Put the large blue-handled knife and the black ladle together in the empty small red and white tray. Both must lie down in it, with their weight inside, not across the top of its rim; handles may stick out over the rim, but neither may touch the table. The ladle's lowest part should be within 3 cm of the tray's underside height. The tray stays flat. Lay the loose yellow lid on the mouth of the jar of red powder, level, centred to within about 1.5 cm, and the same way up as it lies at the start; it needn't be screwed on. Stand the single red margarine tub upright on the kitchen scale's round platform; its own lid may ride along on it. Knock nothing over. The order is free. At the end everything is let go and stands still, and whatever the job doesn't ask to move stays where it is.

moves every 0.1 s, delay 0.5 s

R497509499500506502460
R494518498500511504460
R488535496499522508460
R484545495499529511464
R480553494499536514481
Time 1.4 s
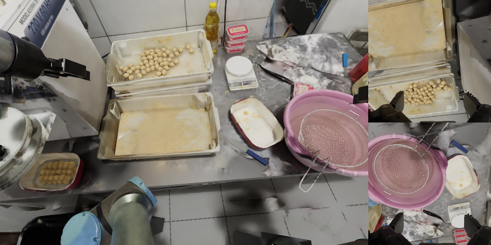C561 R600588308507589545401500515088 L419584336507587549401501513088

R480554494499536514488
R479555494499536514500
R479555493499536514500
R478556492499536514500
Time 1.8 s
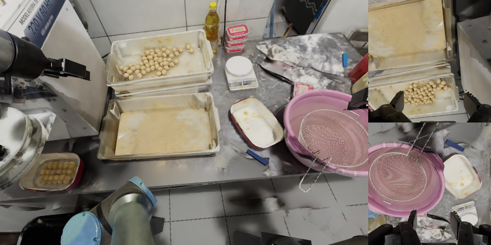C561 R597596307509590543406494532048 L419584336507587549401501513088

R478556492499536513500
R476557491498536513500
R475557491498536514500
R476557491498536514500
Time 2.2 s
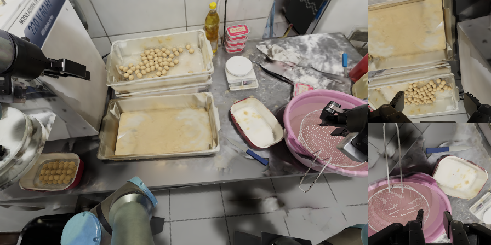C561 R590616305511592537432480571032 L419584336507587549401501513088

R476556491499536514500
R478555492499536513500
R479555493499536514500
R485552497498534513500
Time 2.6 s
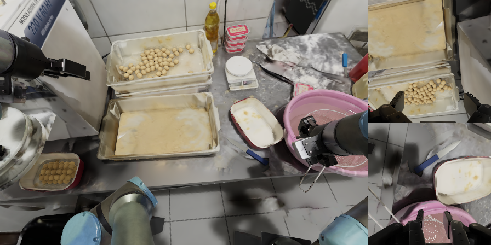C561 R581636302510595531475473593032 L419584336507587549401501513088

R489549500498532512500
R495536502498524509500
R498527502499517506500
R500512502500508503500
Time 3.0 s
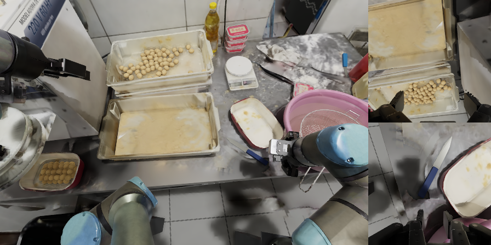C561 R573656299506597526523474594032 L419584336507587549401501513088

R500506500500503501500
hold
hold
hold
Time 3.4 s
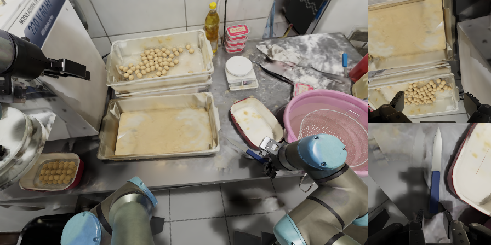C561 R569672299501597522558481579032 L419584336507587549401501513088

hold
R501504501
R501507503
R502516506
R502521508
R502525509500499500500
R502523508
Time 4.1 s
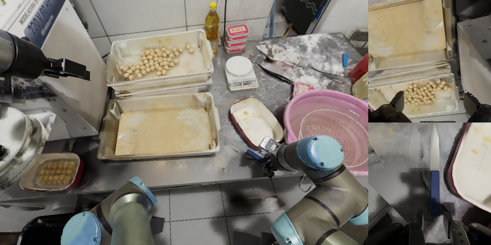C561 R569674299500597522562483576032 L419584336507587549401501513088

R501519506
R501516504
R500511503
R500508501
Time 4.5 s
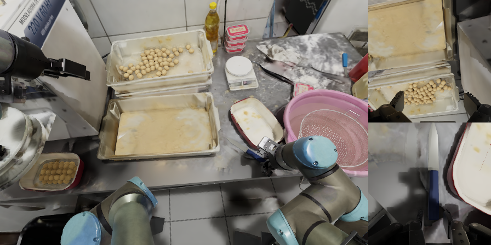C561 R569680302500597522562483576032 L419584336507587549401501513088

R500503501500500500468
R500501500500500500468
R500500500500500500470
R500500500500500500481
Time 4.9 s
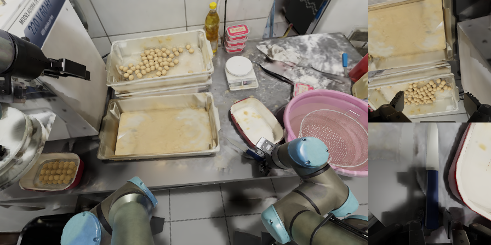C561 R570686304500597522562482577032 L419584336507587549401501513088

R500500500500500500481
R500500500500500500481
R500489498
R500477495
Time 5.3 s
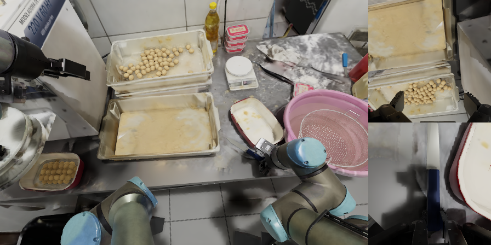C561 R570688304500597522562483577020 L419584336507587549401501513088

R499453493500493500490
R499439491501485500490
R498435498501474499490
R499443504501468499490
R498459515501464498490
R498470519501463499490
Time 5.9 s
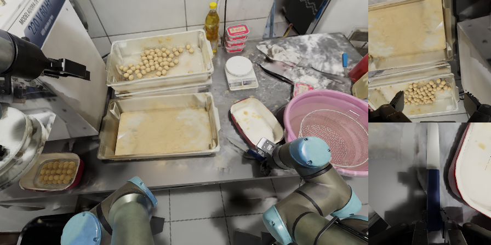C561 R570683302500598522561483577020 L419584336507587549401501513088

R497485526501462499490
R497491529501461499490
R495499534501461499490
R494502536501461498490
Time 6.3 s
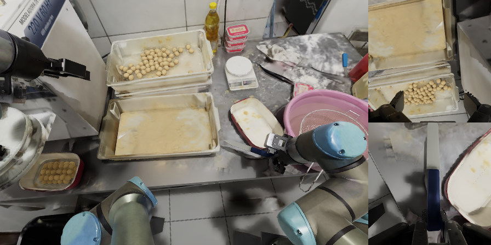C561 R570662302494597522533482593020 L419584336507587549401501513088

R494506539501461499490
R494508539502461499490
R493510542501461499490
R492511543501461498490
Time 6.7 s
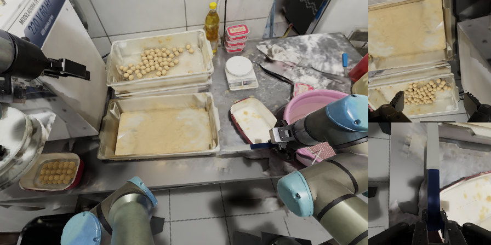C561 R568656311486597518486480597020 L419584336507587549401501513088

R492510544501461498490
R492510544501462499490
R491507545501462499490
R490507546501462499490
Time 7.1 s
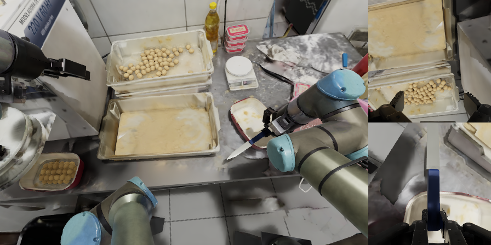C561 R566658325480597511441479578020 L419584336507587549401501513088

R490502544501461499490
R490500542501462498490
R492498533501466498490
R493500526501470499490
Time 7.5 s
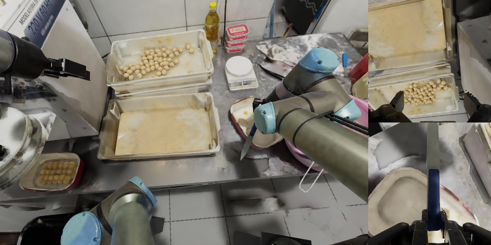C561 R563661341479598502411480541020 L419584336507587549401501513088

R496503514500478499490
R497505509500484499490
R500505502500493499490
R500502501
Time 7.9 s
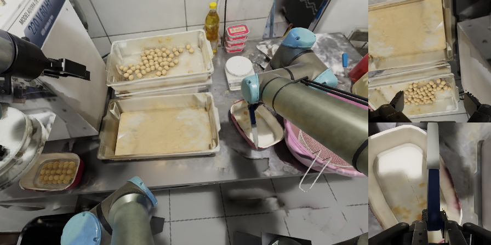C561 R559662356482598493402481494020 L419584336507587549401501513088

hold
hold
hold
hold
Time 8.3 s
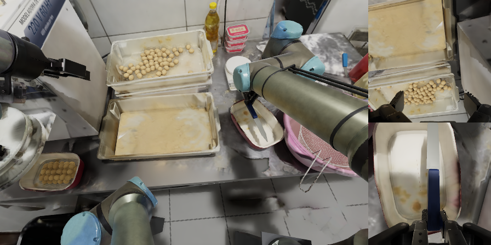C561 R558663361485598489407483469020 L419584336507587549401501513088

R499506500500499501490
R498511500499499502490
R495523499497497504490
R494531498496496506490
R495535499497497505490
R497534499
R499529499
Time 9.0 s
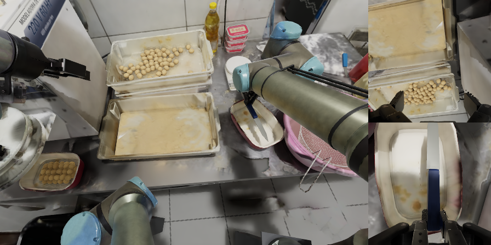C561 R557664362485598489407482467020 L419584336507587549401501513088

R499527499
R500519499
R500514500
R500506500
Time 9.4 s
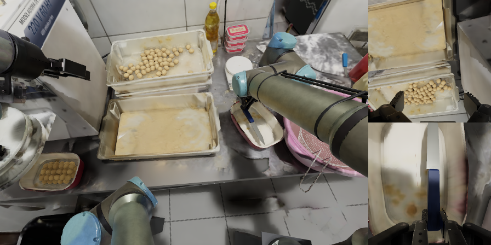C561 R556674361480597485410476464020 L419584336507587549401501513088

R500503500
R500501499500500500514
R500501499500500500511
R500501500500500500511
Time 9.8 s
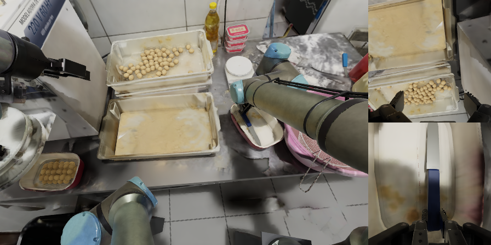C561 R555683361480597485410476465020 L419584336507587549401501513088

hold
hold
hold
hold
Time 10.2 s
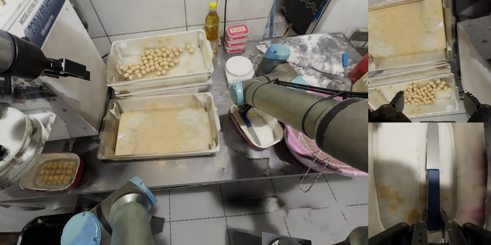C561 R555684361480597485410476465024 L419584336507587549401501513088

R500492500
R500484500
R506470500501498499500
R512462501502497499500
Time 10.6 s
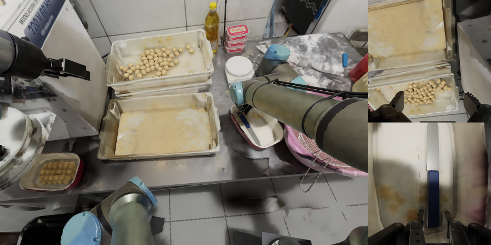C561 R555684361480597485410476465031 L419584336507587549401501513088

R524461509503494498516
R531465516503493497516
R537476534504490496514
R538483546505490496500
R538494559505489496500
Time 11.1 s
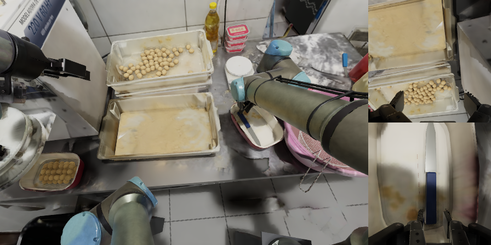C561 R556678361481597485410476463031 L419584336507587549401501513088

R537500562504490496500
R536505564504491496500
R537507563504492497500
R538509561504492497500
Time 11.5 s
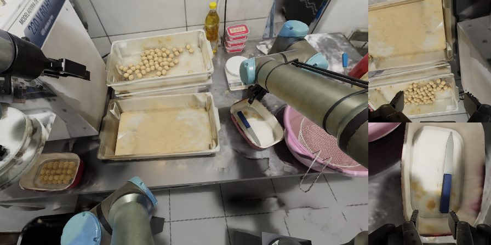C561 R567667369486598487413481454047 L419584336507587549401501513088

R540509561504491497500
R541510556504491497500
R542510552504491497500
R534510537503492497500
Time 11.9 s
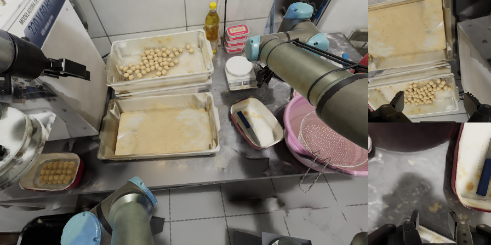C561 R580666391491599491419488443046 L419584336507587549401501513088

R526510526503493497500
R514509511502494497500
R509509507502495498500
R503505502
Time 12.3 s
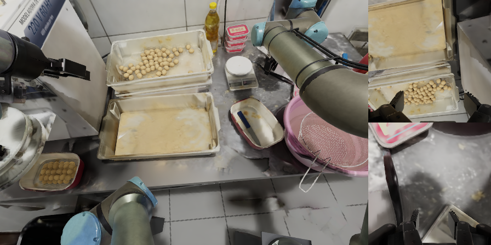C561 R595669413496600496426494434046 L419584336507587549401501513088

R501504500
hold
hold
hold
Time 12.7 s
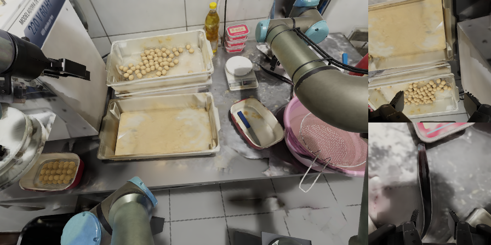C561 R603673422499600499431499427046 L419584336507587549401501513088

hold
R500505502
R499509503
R498521507500501500500
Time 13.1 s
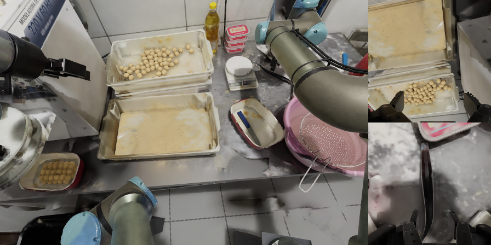C561 R603674422500600500433500426046 L419584336507587549401501513088

R496528509
R496530508
R497524504
R499516501
R499513500
R499507500500501500460
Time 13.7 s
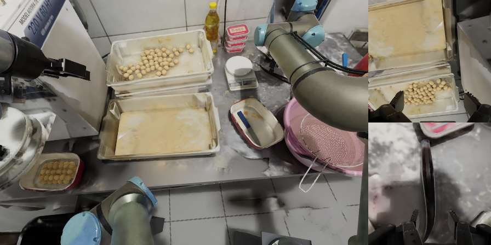C561 R603678424500600500432500426046 L419584336507587549401501513088

R499504500500501500460
R499501500500501500460
R499500500500500500474
R499500500500500500484
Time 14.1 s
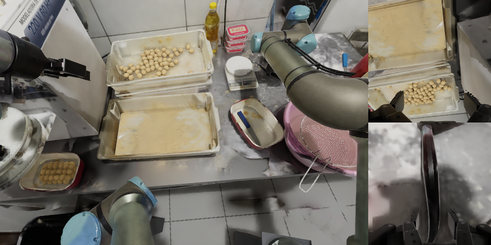C561 R603686425500600500432500427046 L419584336507587549401501513088

R499500500500500500484
R500500500500500500484
hold
R499495505
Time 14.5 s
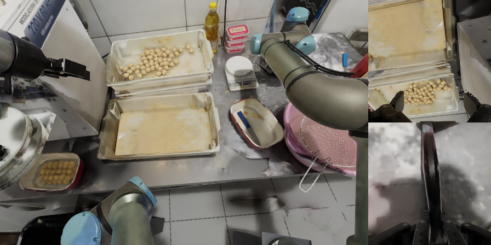C561 R603688425500600500431500427016 L419584336507587549401501513088

R498491511
R497480515
R496474513
R492465499502502501490
R488462486503503502490
R477460466504505503490
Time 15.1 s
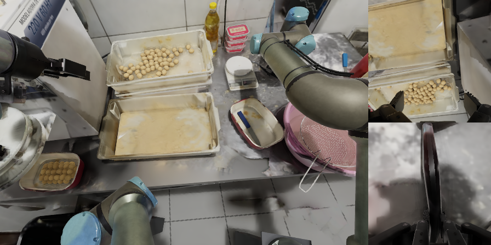C561 R602687426500600500431500427016 L419584336507587549401501513088

R468459458505506503490
R458468448505507503490
R455472448505506503490
R453480446505506503490
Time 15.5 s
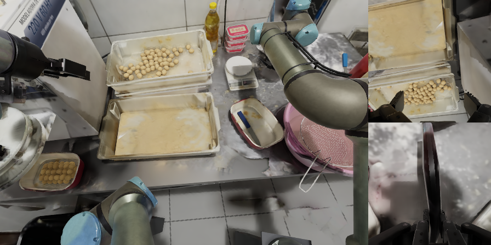C561 R600677428499600501431500428016 L419584336507587549401501513088

R453482445505506503490
R455486443505507503490
R456487443505506504490
R459490440505506504490
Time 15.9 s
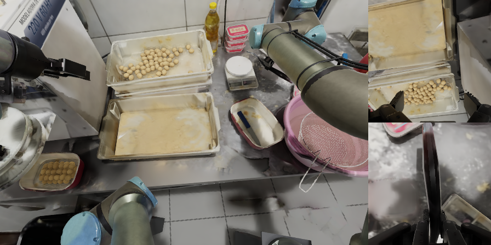C561 R589665413496600506425501433016 L419584336507587549401501513088

R461491438505506504490
R470493438505506503490
R477494440504505502490
R487498453503504502490
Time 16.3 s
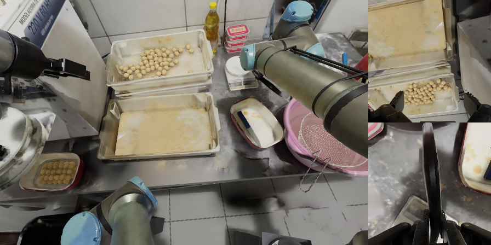C561 R572659392493599513420502440016 L419584336507587549401501513088

R493501465502503501490
R499505483
R500505491
R500503498
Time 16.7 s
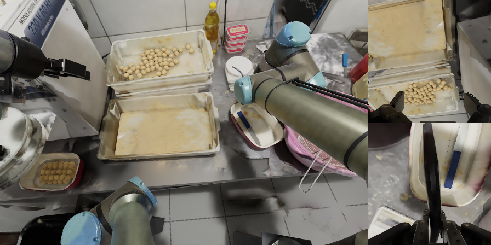C561 R559657370490598519416502446016 L419584336507587549401501513088

R500502499
hold
hold
hold
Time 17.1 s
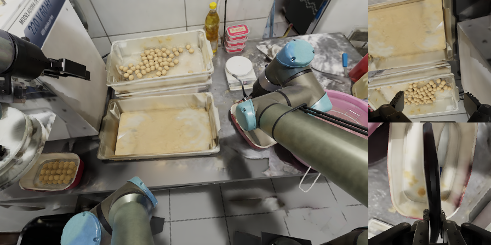C561 R557658358489597522414502449016 L419584336507587549401501513088

R501505498
R502510496
R504521491
R505527488501499501490
R506531486
R506529487
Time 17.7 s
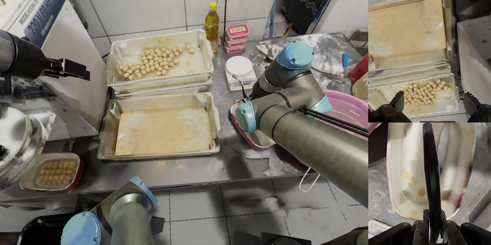C561 R557658358489597522414502449016 L419584336507587549401501513088

R505526489
R505524490
R503517493
R503512495
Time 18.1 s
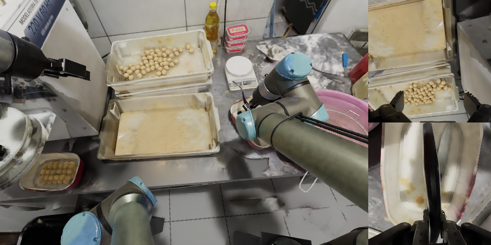C561 R558666354489597523414502448016 L419584336507587549401501513088

R501505498
R501503499
R500500499499500500525
R500500499499500500525
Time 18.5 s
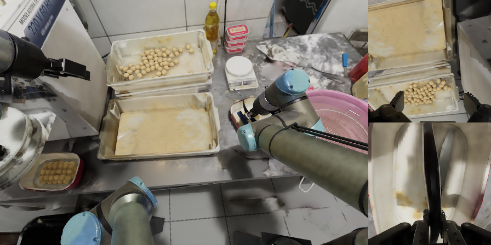C561 R560675351488597523415502448016 L419584336507587549401501513088

R500499500500500500525
R500499501501500500513
hold
hold
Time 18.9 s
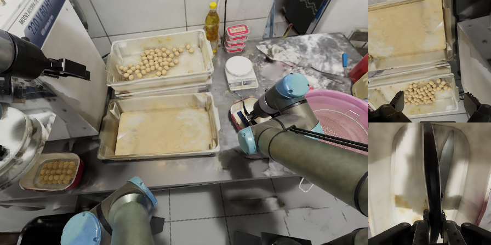C561 R561677350488597523415502448016 L419584336507587549401501513088

hold
hold
hold
R499491500
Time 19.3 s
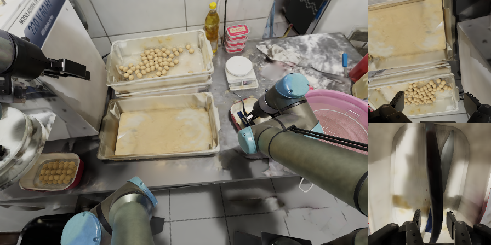C561 R560677350488597523415502448041 L419584336507587549401501513088

R500483500
R503471497498501499500
R507466493496503499500
R516468497495504499540
R523475503494505499540
R536486521492506498540
R544491534490508497532
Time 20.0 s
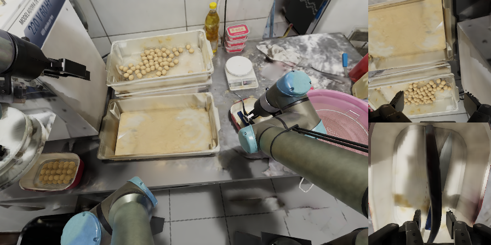C561 R561673349489597522415502448040 L419584336507587549401501513088

R553499545490509497519
R556502546491509498506
R560506545492509498500
R561507543492510498500
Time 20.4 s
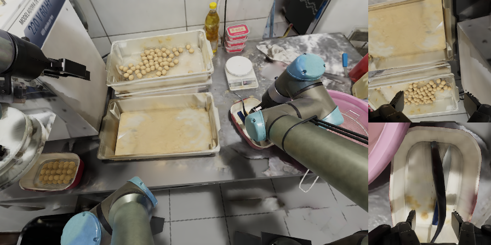C561 R567663349492598516412500452062 L419584336507587549401501513088

R563509538493510498500
R565509536493510498500
R567511530493509499500
R568511528493509499500
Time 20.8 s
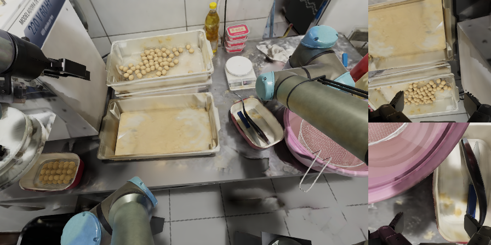C561 R586662364496600505407498462088 L419584336507587549401501513088

R570513522494509499500
R571513519494510498500
R572515514493510498500
R572515511493510499500
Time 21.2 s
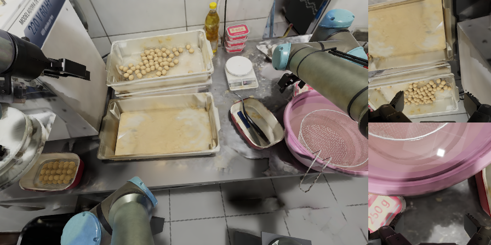C561 R608665378498600496403497474088 L419584336507587549401501513088

R570517506493510499500
R569518502493510499500
R554517499493509498500
R541515497494507499500
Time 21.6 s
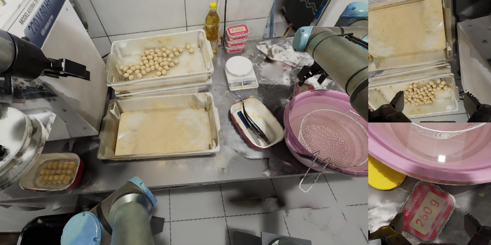C561 R634668386499599488401498486088 L419584336507587549401501513088

R521512497496505499500
R513510497497504500500
R504507499498503500500
R503504500
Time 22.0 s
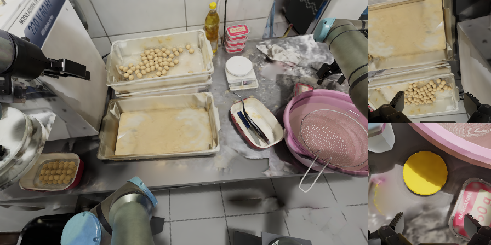C561 R658674389499598479400499499088 L419584336507587549401501513088

R501502500
hold
R500502500
R500502500
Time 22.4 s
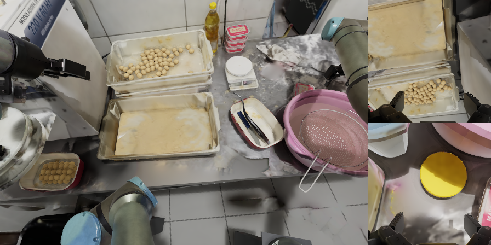C561 R667677388498597475400500505088 L419584336507587549401501513088

R500502500
hold
hold
hold
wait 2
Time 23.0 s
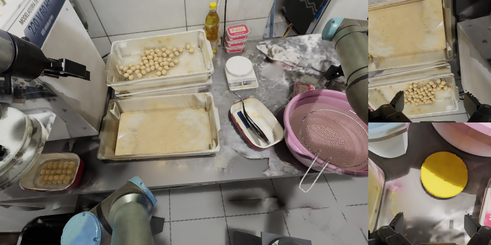C561 R667678388498597474400500506088 L419584336507587549401501513088

R499500496500505500500
R498501492500509500500
R496503484500520500500
R495503480500528499500
R494511479500524499500
R495518483500513500500
R496524488
R497525491
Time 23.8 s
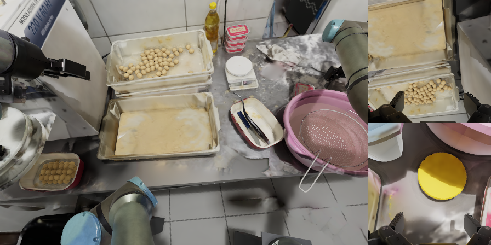C561 R667679386496596474401500514088 L419584336507587549401501513088

R496518491
R495512490
R495504489
R495500491
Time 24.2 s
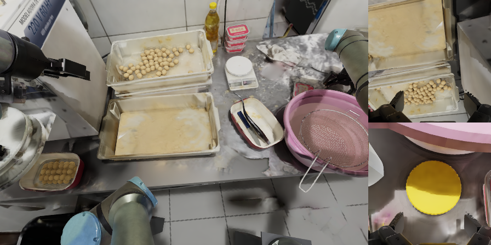C561 R665685379490596475407500538088 L419584336507587549401501513088

R496497493
R497497496
R498497498
R499498500
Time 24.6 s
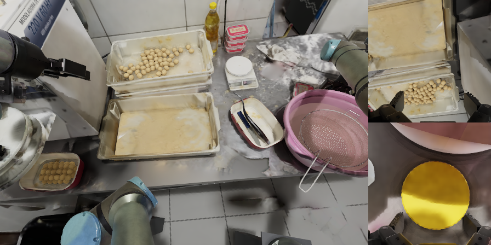C561 R664692376490596475408500538088 L419584336507587549401501513088

R499498500501500500487
R499497500501500500487
R499497500500500500489
R500498500500500500491
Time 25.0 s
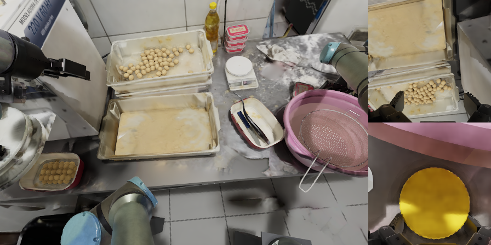C561 R663692373490596475408500538088 L419584336507587549401501513088

R501499501500500499491
R500502500500500500491
hold
hold
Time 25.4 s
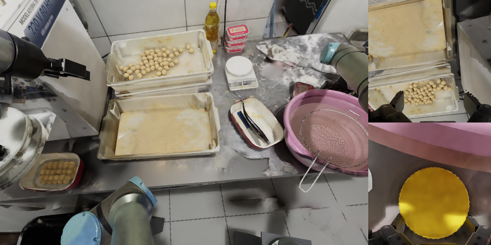C561 R662692373490597476408499538085 L419584336507587549401501513088

hold
hold
R500496499
R500490499
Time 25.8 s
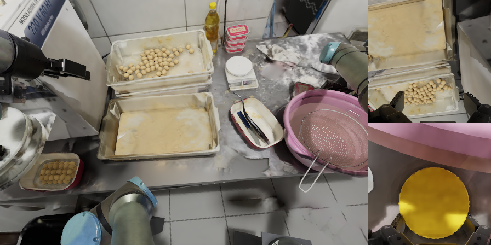C561 R662691373490597476408500538085 L419584336507587549401501513088

R505487505500489499490
R510486513500477499490
R512485521500466499490
R510485523499464499490
R506474522499462499490
R503467518499461499490
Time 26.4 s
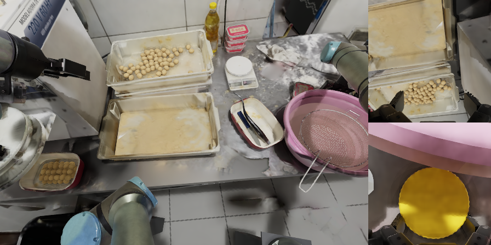C561 R662690373490596475407500537085 L419584336507587549401501513088

R500458513499460499490
R500451512500460499490
R499448509500460499490
R499448507500460499490
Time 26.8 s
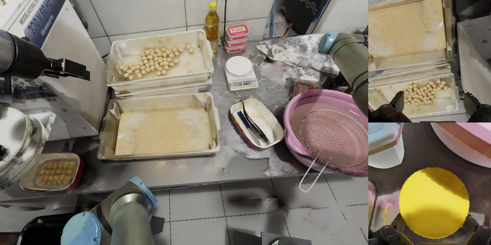C561 R666684380501596474400501498085 L419584336507587549401501513088

R501447505500460498490
R503447504499460498490
R506448503499460499490
R508449503499461499490
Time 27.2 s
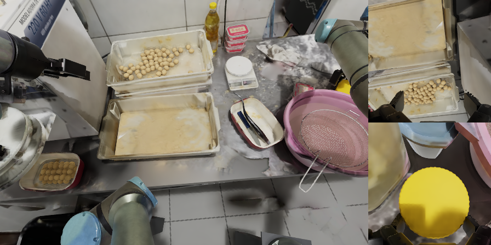C561 R667670385515596477413502450085 L419584336507587549401501513088

R512452502500461499490
R516454502500460498490
R521458502499460499490
R524461503499460499490
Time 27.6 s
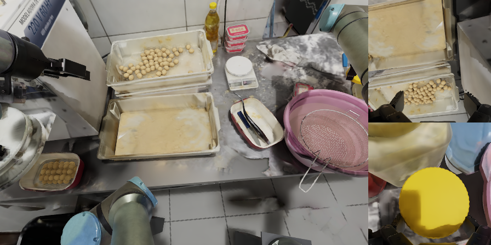C561 R668652387527595487448502414085 L419584336507587549401501513088

R530469504499461499490
R534474504500461499490
R533487505500466499490
R529498504500470499490
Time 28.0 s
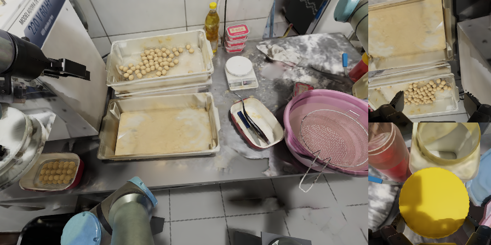C561 R672635388531595501496502400085 L419584336507587549401501513088

R518506503500479500490
R510506502500486500490
R503505501500494500490
R501502501
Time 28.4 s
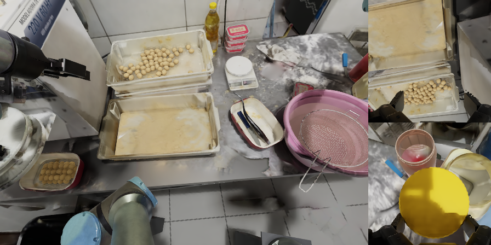C561 R683624389529595515544501410085 L419584336507587549401501513088

hold
hold
hold
R504501504
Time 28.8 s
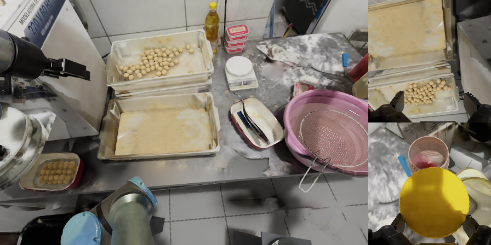C561 R690626390524595521565500424085 L419584336507587549401501513088

R508503508
R517506516
R522508521
R527509526
R528509527
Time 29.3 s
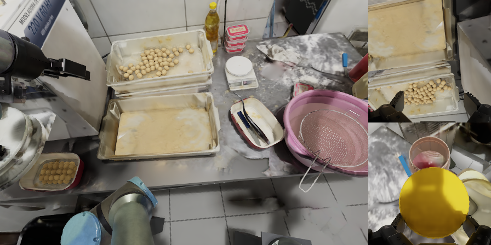C561 R690626390524595522566500425085 L419584336507587549401501513088

R529509527
R530509527
R524511522
R519512517
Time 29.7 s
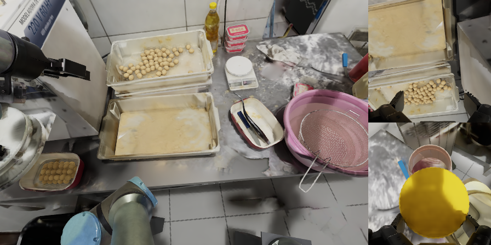C561 R696628396524595522566500425085 L419584336507587549401501513088

R510513509
R505512505
R501510501
R500506500
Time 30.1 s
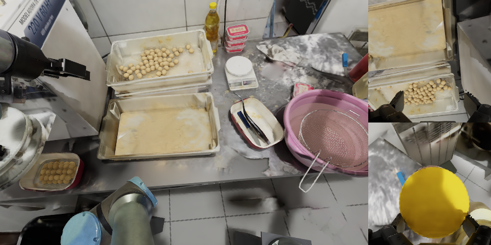C561 R706631406524594522566500425084 L419584336507587549401501513088

R500502500
hold
R500497500500500500514
R500498500
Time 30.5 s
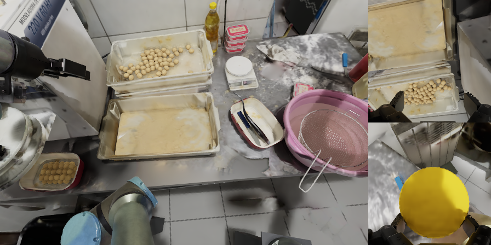C561 R710636410524595522566500425084 L419584336507587549401501513088

R500498500
hold
hold
hold
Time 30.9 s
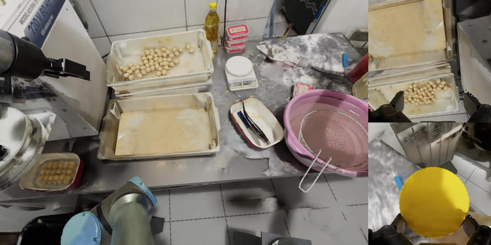C561 R710637410524595521566500425084 L419584336507587549401501513088

hold
R496499496
R491499493
R484487492496497501500
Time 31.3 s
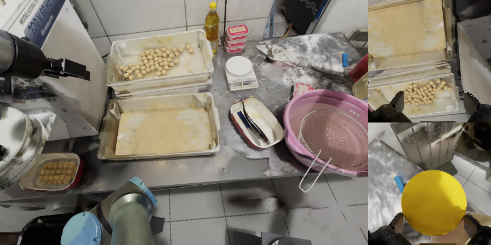C561 R710637410524595521566500425088 L419584336507587549401501513088

R480475494493494501500
R474469497492493499500
R469476498494494497500
R461491495493494497460
R456503489492493497460
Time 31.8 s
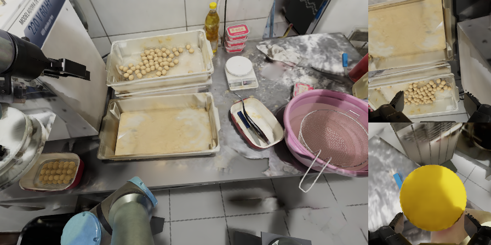C561 R708637408524595520566499425088 L419584336507587549401501513088

R450527480488492500460
R447537475486492502460
R448546471483493506460
R449548470482493508460
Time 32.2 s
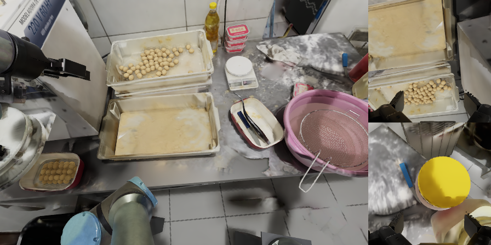C561 R699629407524596514572492431087 L419584336507587549401501513088

R451548469480493510473
R450547468478492512489
R451545467475491514500
R451544467473491516500
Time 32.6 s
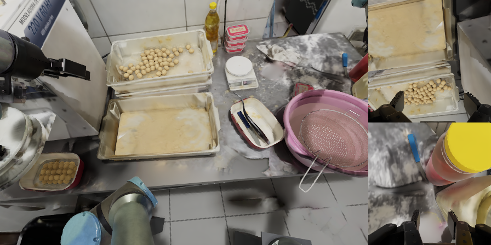C561 R681639399522598501578483440036 L419584336507587549401501513088

R460533472475491514500
R467526476478491513500
R482517484485493509500
R490512489489495506500
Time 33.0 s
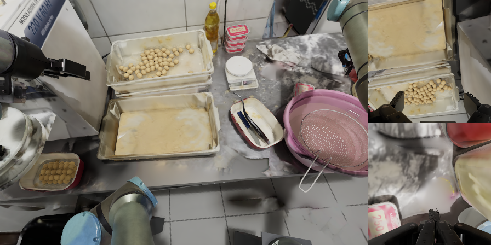C561 R663657387510597476586479453001 L419584336507587549401501513088

R497506496495498502500
R498503498
R499500500
R500499500
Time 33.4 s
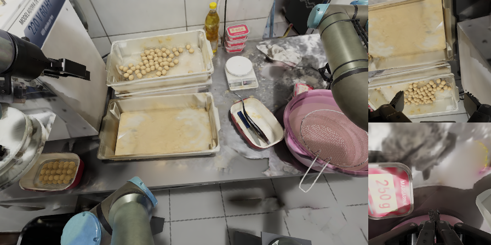C561 R649668377499586449594483469001 L419584336507587549401501513088

R500498501
R500498501
hold
hold
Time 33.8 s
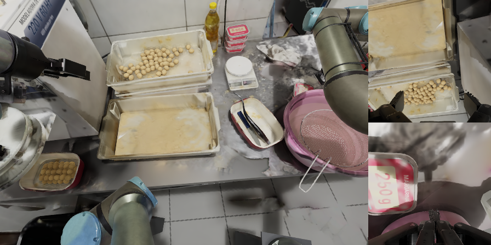C561 R647671375497582443595484473001 L419584336507587549401501513088

R500505498
R501510496
R502523492
R503530491
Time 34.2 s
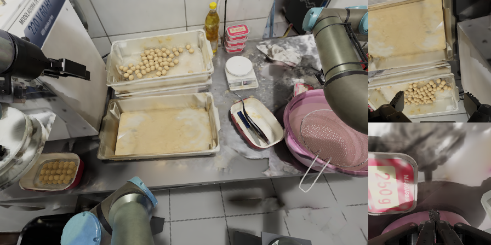C561 R647671375497582443595484473001 L419584336507587549401501513088

R496528493
R489519497
R478508501
R473504501
R469500502
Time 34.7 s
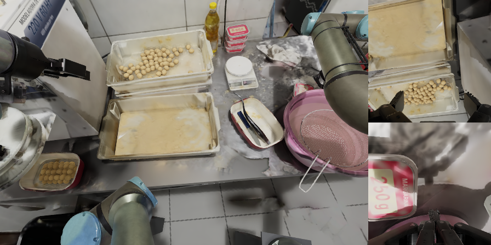C561 R648676374497582443595484473001 L419584336507587549401501513088

R470500502
R470499504
R470499505
R471499508
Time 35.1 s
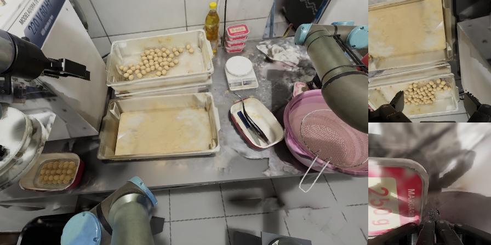C561 R643683372497582443595484473001 L419584336507587549401501513088

R471500510
R473500513
R473501514
R477502515
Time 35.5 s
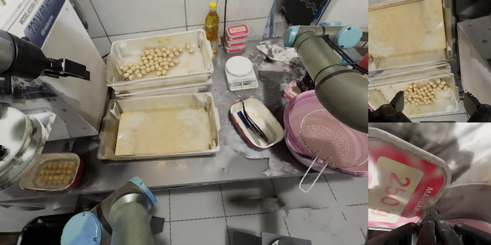C561 R632683373497582443595484473001 L419584336507587549401501513088

R479502515
R486502511
R490502508
R496502503
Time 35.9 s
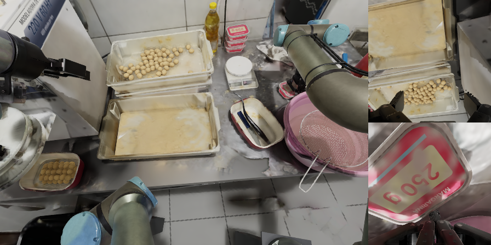C561 R622682377498582443595484473001 L419584336507587549401501513088

R498502501
R499502499
R500502499
hold
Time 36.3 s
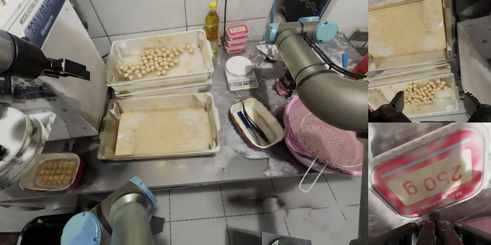C561 R615682382498582443595484473001 L419584336507587549401501513088

hold
R503494498
R506486495
R507476495505504494500
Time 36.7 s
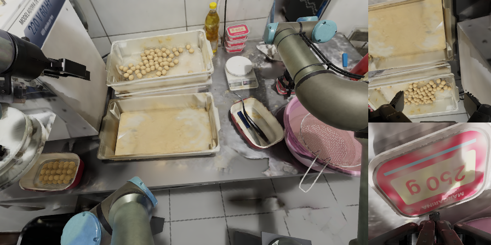C561 R614682383497582443595484473001 L419584336507587549401501513088

R506469497511508488500
R499474503518513480500
R494479509521515477500
R488489513523517475540
R486492515523518475540
R484498516523518475540
R484499517523518475540
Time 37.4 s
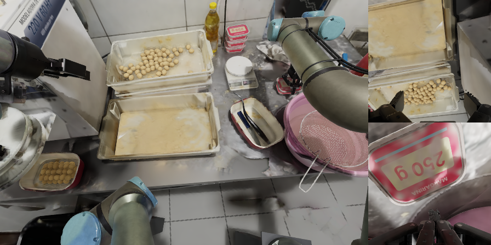C561 R616675381502586450591478465001 L419584336507587549401501513088

R484502517523517475540
R483503517523517474540
R483504516523517474531
R483504515523518475518
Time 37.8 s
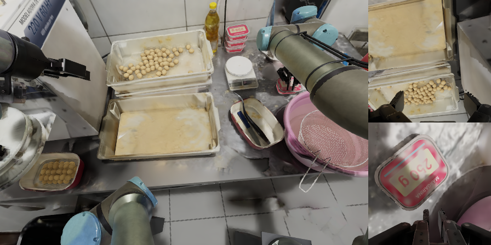C561 R612671386522594473572466440023 L419584336507587549401501513088

R485506514523518475505
R486508513523518475500
R491509510521516477500
R495510508519514479500
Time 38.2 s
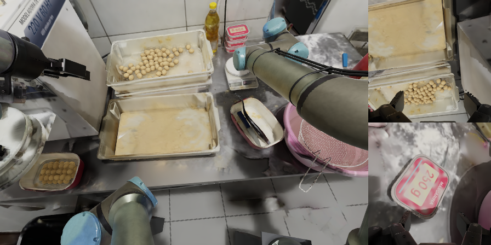C561 R606672392548588492545468417077 L419584336507587549401501513088

R500510506513510485500
R502509504508506490500
R503505501503502497500
R501502500
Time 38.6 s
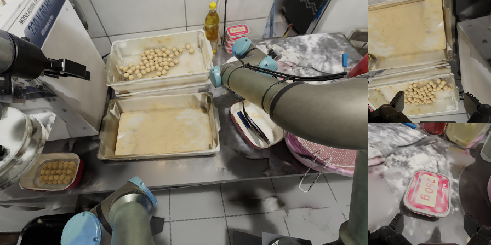C561 R601674397572569502517485402088 L419584336507587549401501513088

hold
hold
hold
R502503501
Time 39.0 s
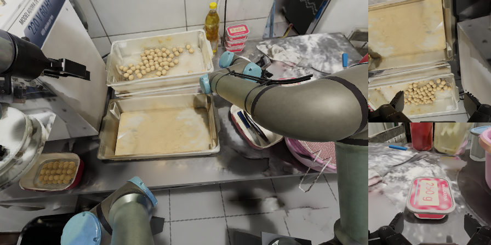C561 R600678399583555502503499400088 L419584336507587549401501513088

R505508502
R512517502
R517524502
R521524501
R521520500
R520514499
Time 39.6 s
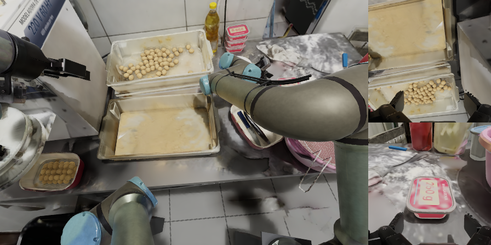C561 R601678399583555503503500400088 L419584336507587549401501513088

R517512499
R513508500
R511506499
R507503499
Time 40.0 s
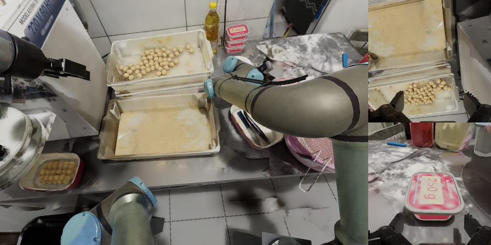C561 R606685400583555503503500400088 L419584336507587549401501513088

R506502499
R503502500
R502502500
R501502500500500499478
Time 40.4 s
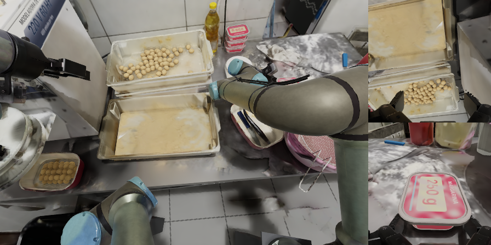C561 R612688400583555503503500400088 L419584336507587549401501513088

R501502500500500499478
R501502500500500499479
R500501499499500500484
R499501499499500500484
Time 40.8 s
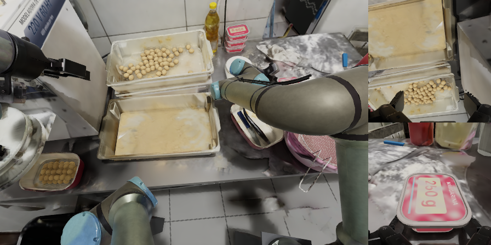C561 R614688400583555503503500400088 L419584336507587549401501513088

R499501499499500500484
hold
hold
R496493500
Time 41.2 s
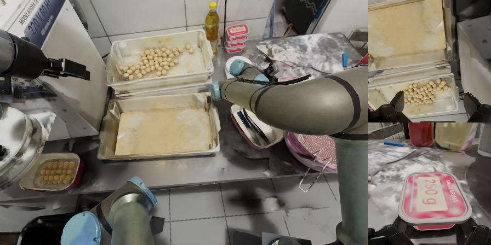C561 R614688400584554503503500400081 L419584336507587549401501513088

R492485500
R481473504500494501490
R474464509501488501490
R461467519500479502490
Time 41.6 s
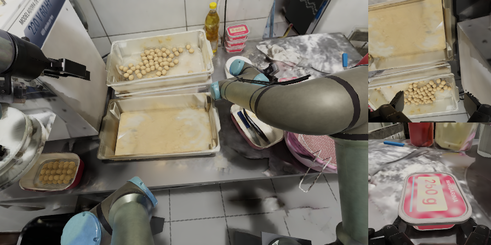C561 R614688400584554503503500400081 L419584336507587549401501513088

R455473527499475502490
R447479535499471503490
R446479537499470503490
R444477537499470503490
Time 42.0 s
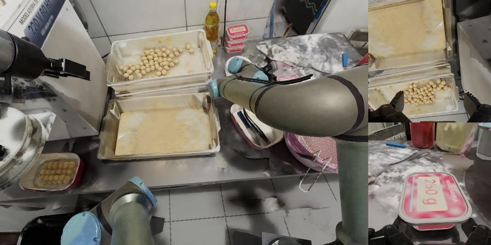C561 R610683400583555505507499400081 L419584336507587549401501513088

R444474537499471502490
R445471535499472502490
R447470534499473502490
R455477528499476502490
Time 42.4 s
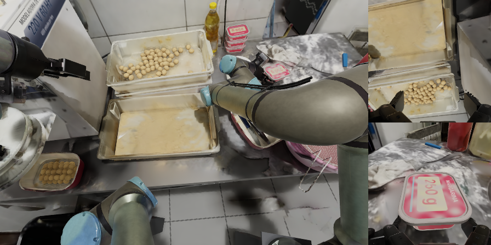C561 R593675410576558530538498408081 L419584336507587549401501513088

R461483524500479502490
R475498516500484502490
R483509510500487501490
R493515504500493501490
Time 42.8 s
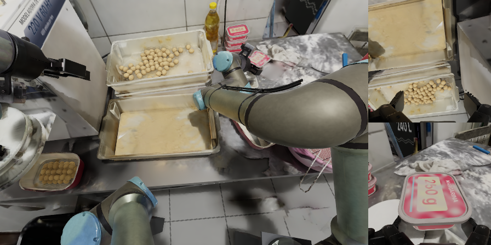C561 R572667423558561554569498428081 L419584336507587549401501513088

R497515502500495500490
R500509501
R502504500
R502499499
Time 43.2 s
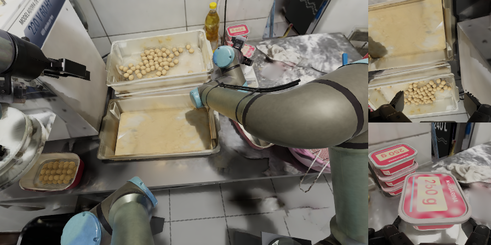C561 R559663431541563566585500448081 L419584336507587549401501513088

R502499499
hold
R501498500
R501498500
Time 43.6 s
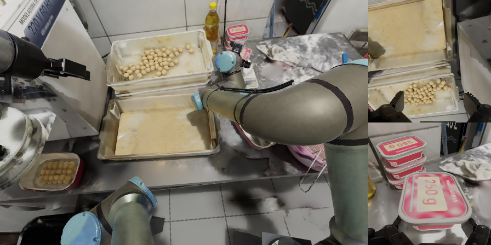C561 R558667432537563569588500453081 L419584336507587549401501513088

R501498500
hold
hold
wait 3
R500505500
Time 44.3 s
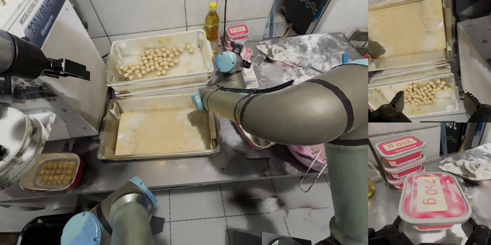C561 R558668431537563568588500453081 L419584336507587549401501513088

R499509499
R499516499
R499521498
R499520499
R499518499
R499513500
R499510500
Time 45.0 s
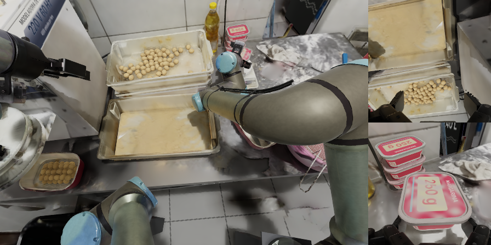C561 R558668431537563569588500453081 L419584336507587549401501513088

R499506500
R499504500
R499503500500500500514
R499503500499500500507
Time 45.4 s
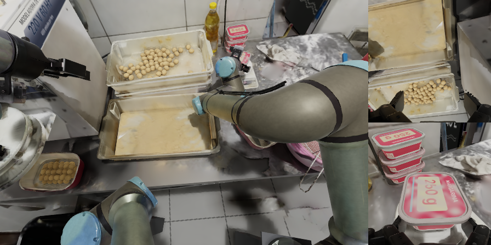C561 R558674431537563569588500453081 L419584336507587549401501513088

R499502500500500500507
hold
R500502500
R500506498
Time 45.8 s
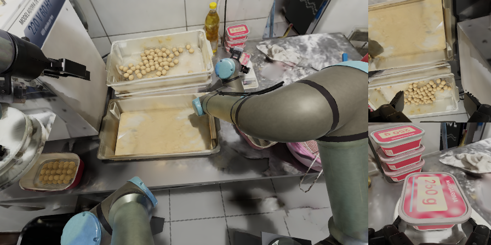C561 R558675431537563569588500453081 L419584336507587549401501513088

R500509497
R499511497
R499509498
R499507498
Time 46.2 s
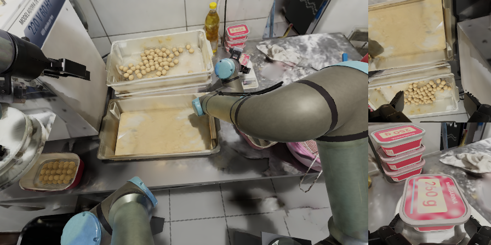C561 R558676431537563569588500453088 L419584336507587549401501513088

R500503499
R500502499
hold
hold
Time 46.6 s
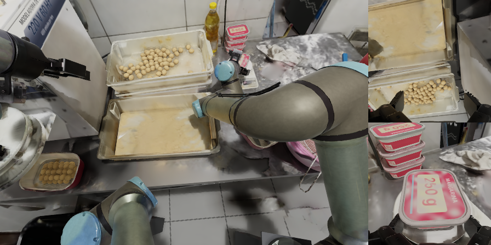C561 R558678431537563569588500453088 L419584336507587549401501513088

R497499493
R493498487
R490493478500500501500
R490488475500500502500
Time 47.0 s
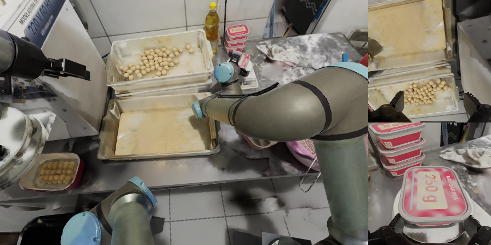C561 R557680430537563569588500453088 L419584336507587549401501513088

R499479477499500507500
R506472482499500511500
R508463495500500509500
R504460504500500505500
R497464514501500495500
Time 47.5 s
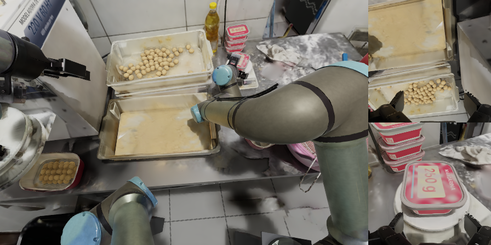C561 R555679425537563568588500453088 L419584336507587549401501513088

R494468516501500490500
R493478512502500490500
R497486506500500495500
R499494501
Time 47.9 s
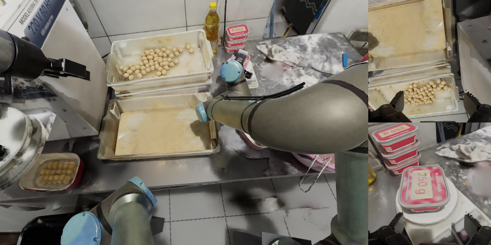C561 R556670420530567568588508453088 L419584336507587549401501513088

R499496501
R499496501
R500496501
R500497501
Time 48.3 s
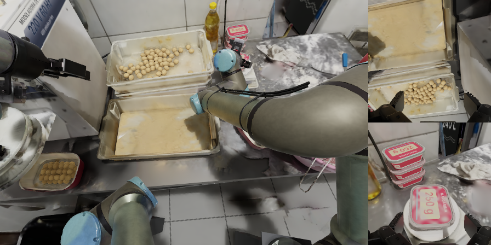C561 R555660424536563568588501453088 L419584336507587549401501513088

R500497500
R500497500
R500498500
hold
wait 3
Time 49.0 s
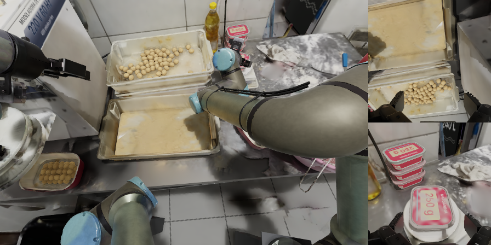C561 R555659424537563568588500453088 L419584336507587549401501513088

hold
hold
hold
hold
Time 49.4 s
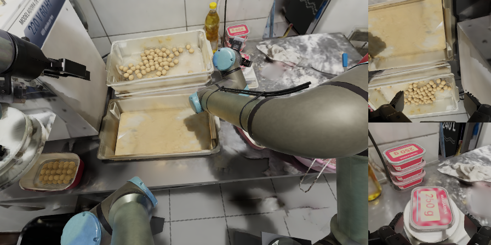C561 R554658424537563568588500453088 L419584336507587549401501513088

hold
hold
hold
hold
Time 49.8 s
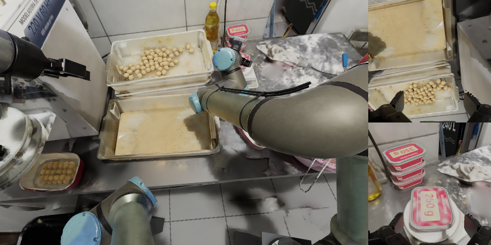C561 R554658424537563568588500453088 L419584336507587549401501513088

hold
hold
hold
hold
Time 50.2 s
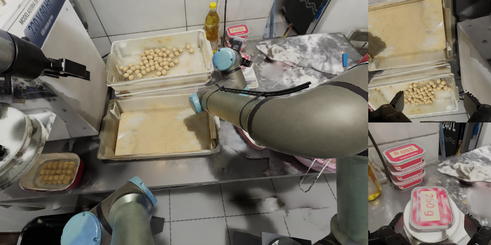C561 R554658424537563568588500453088 L419584336507587549401501513088

done
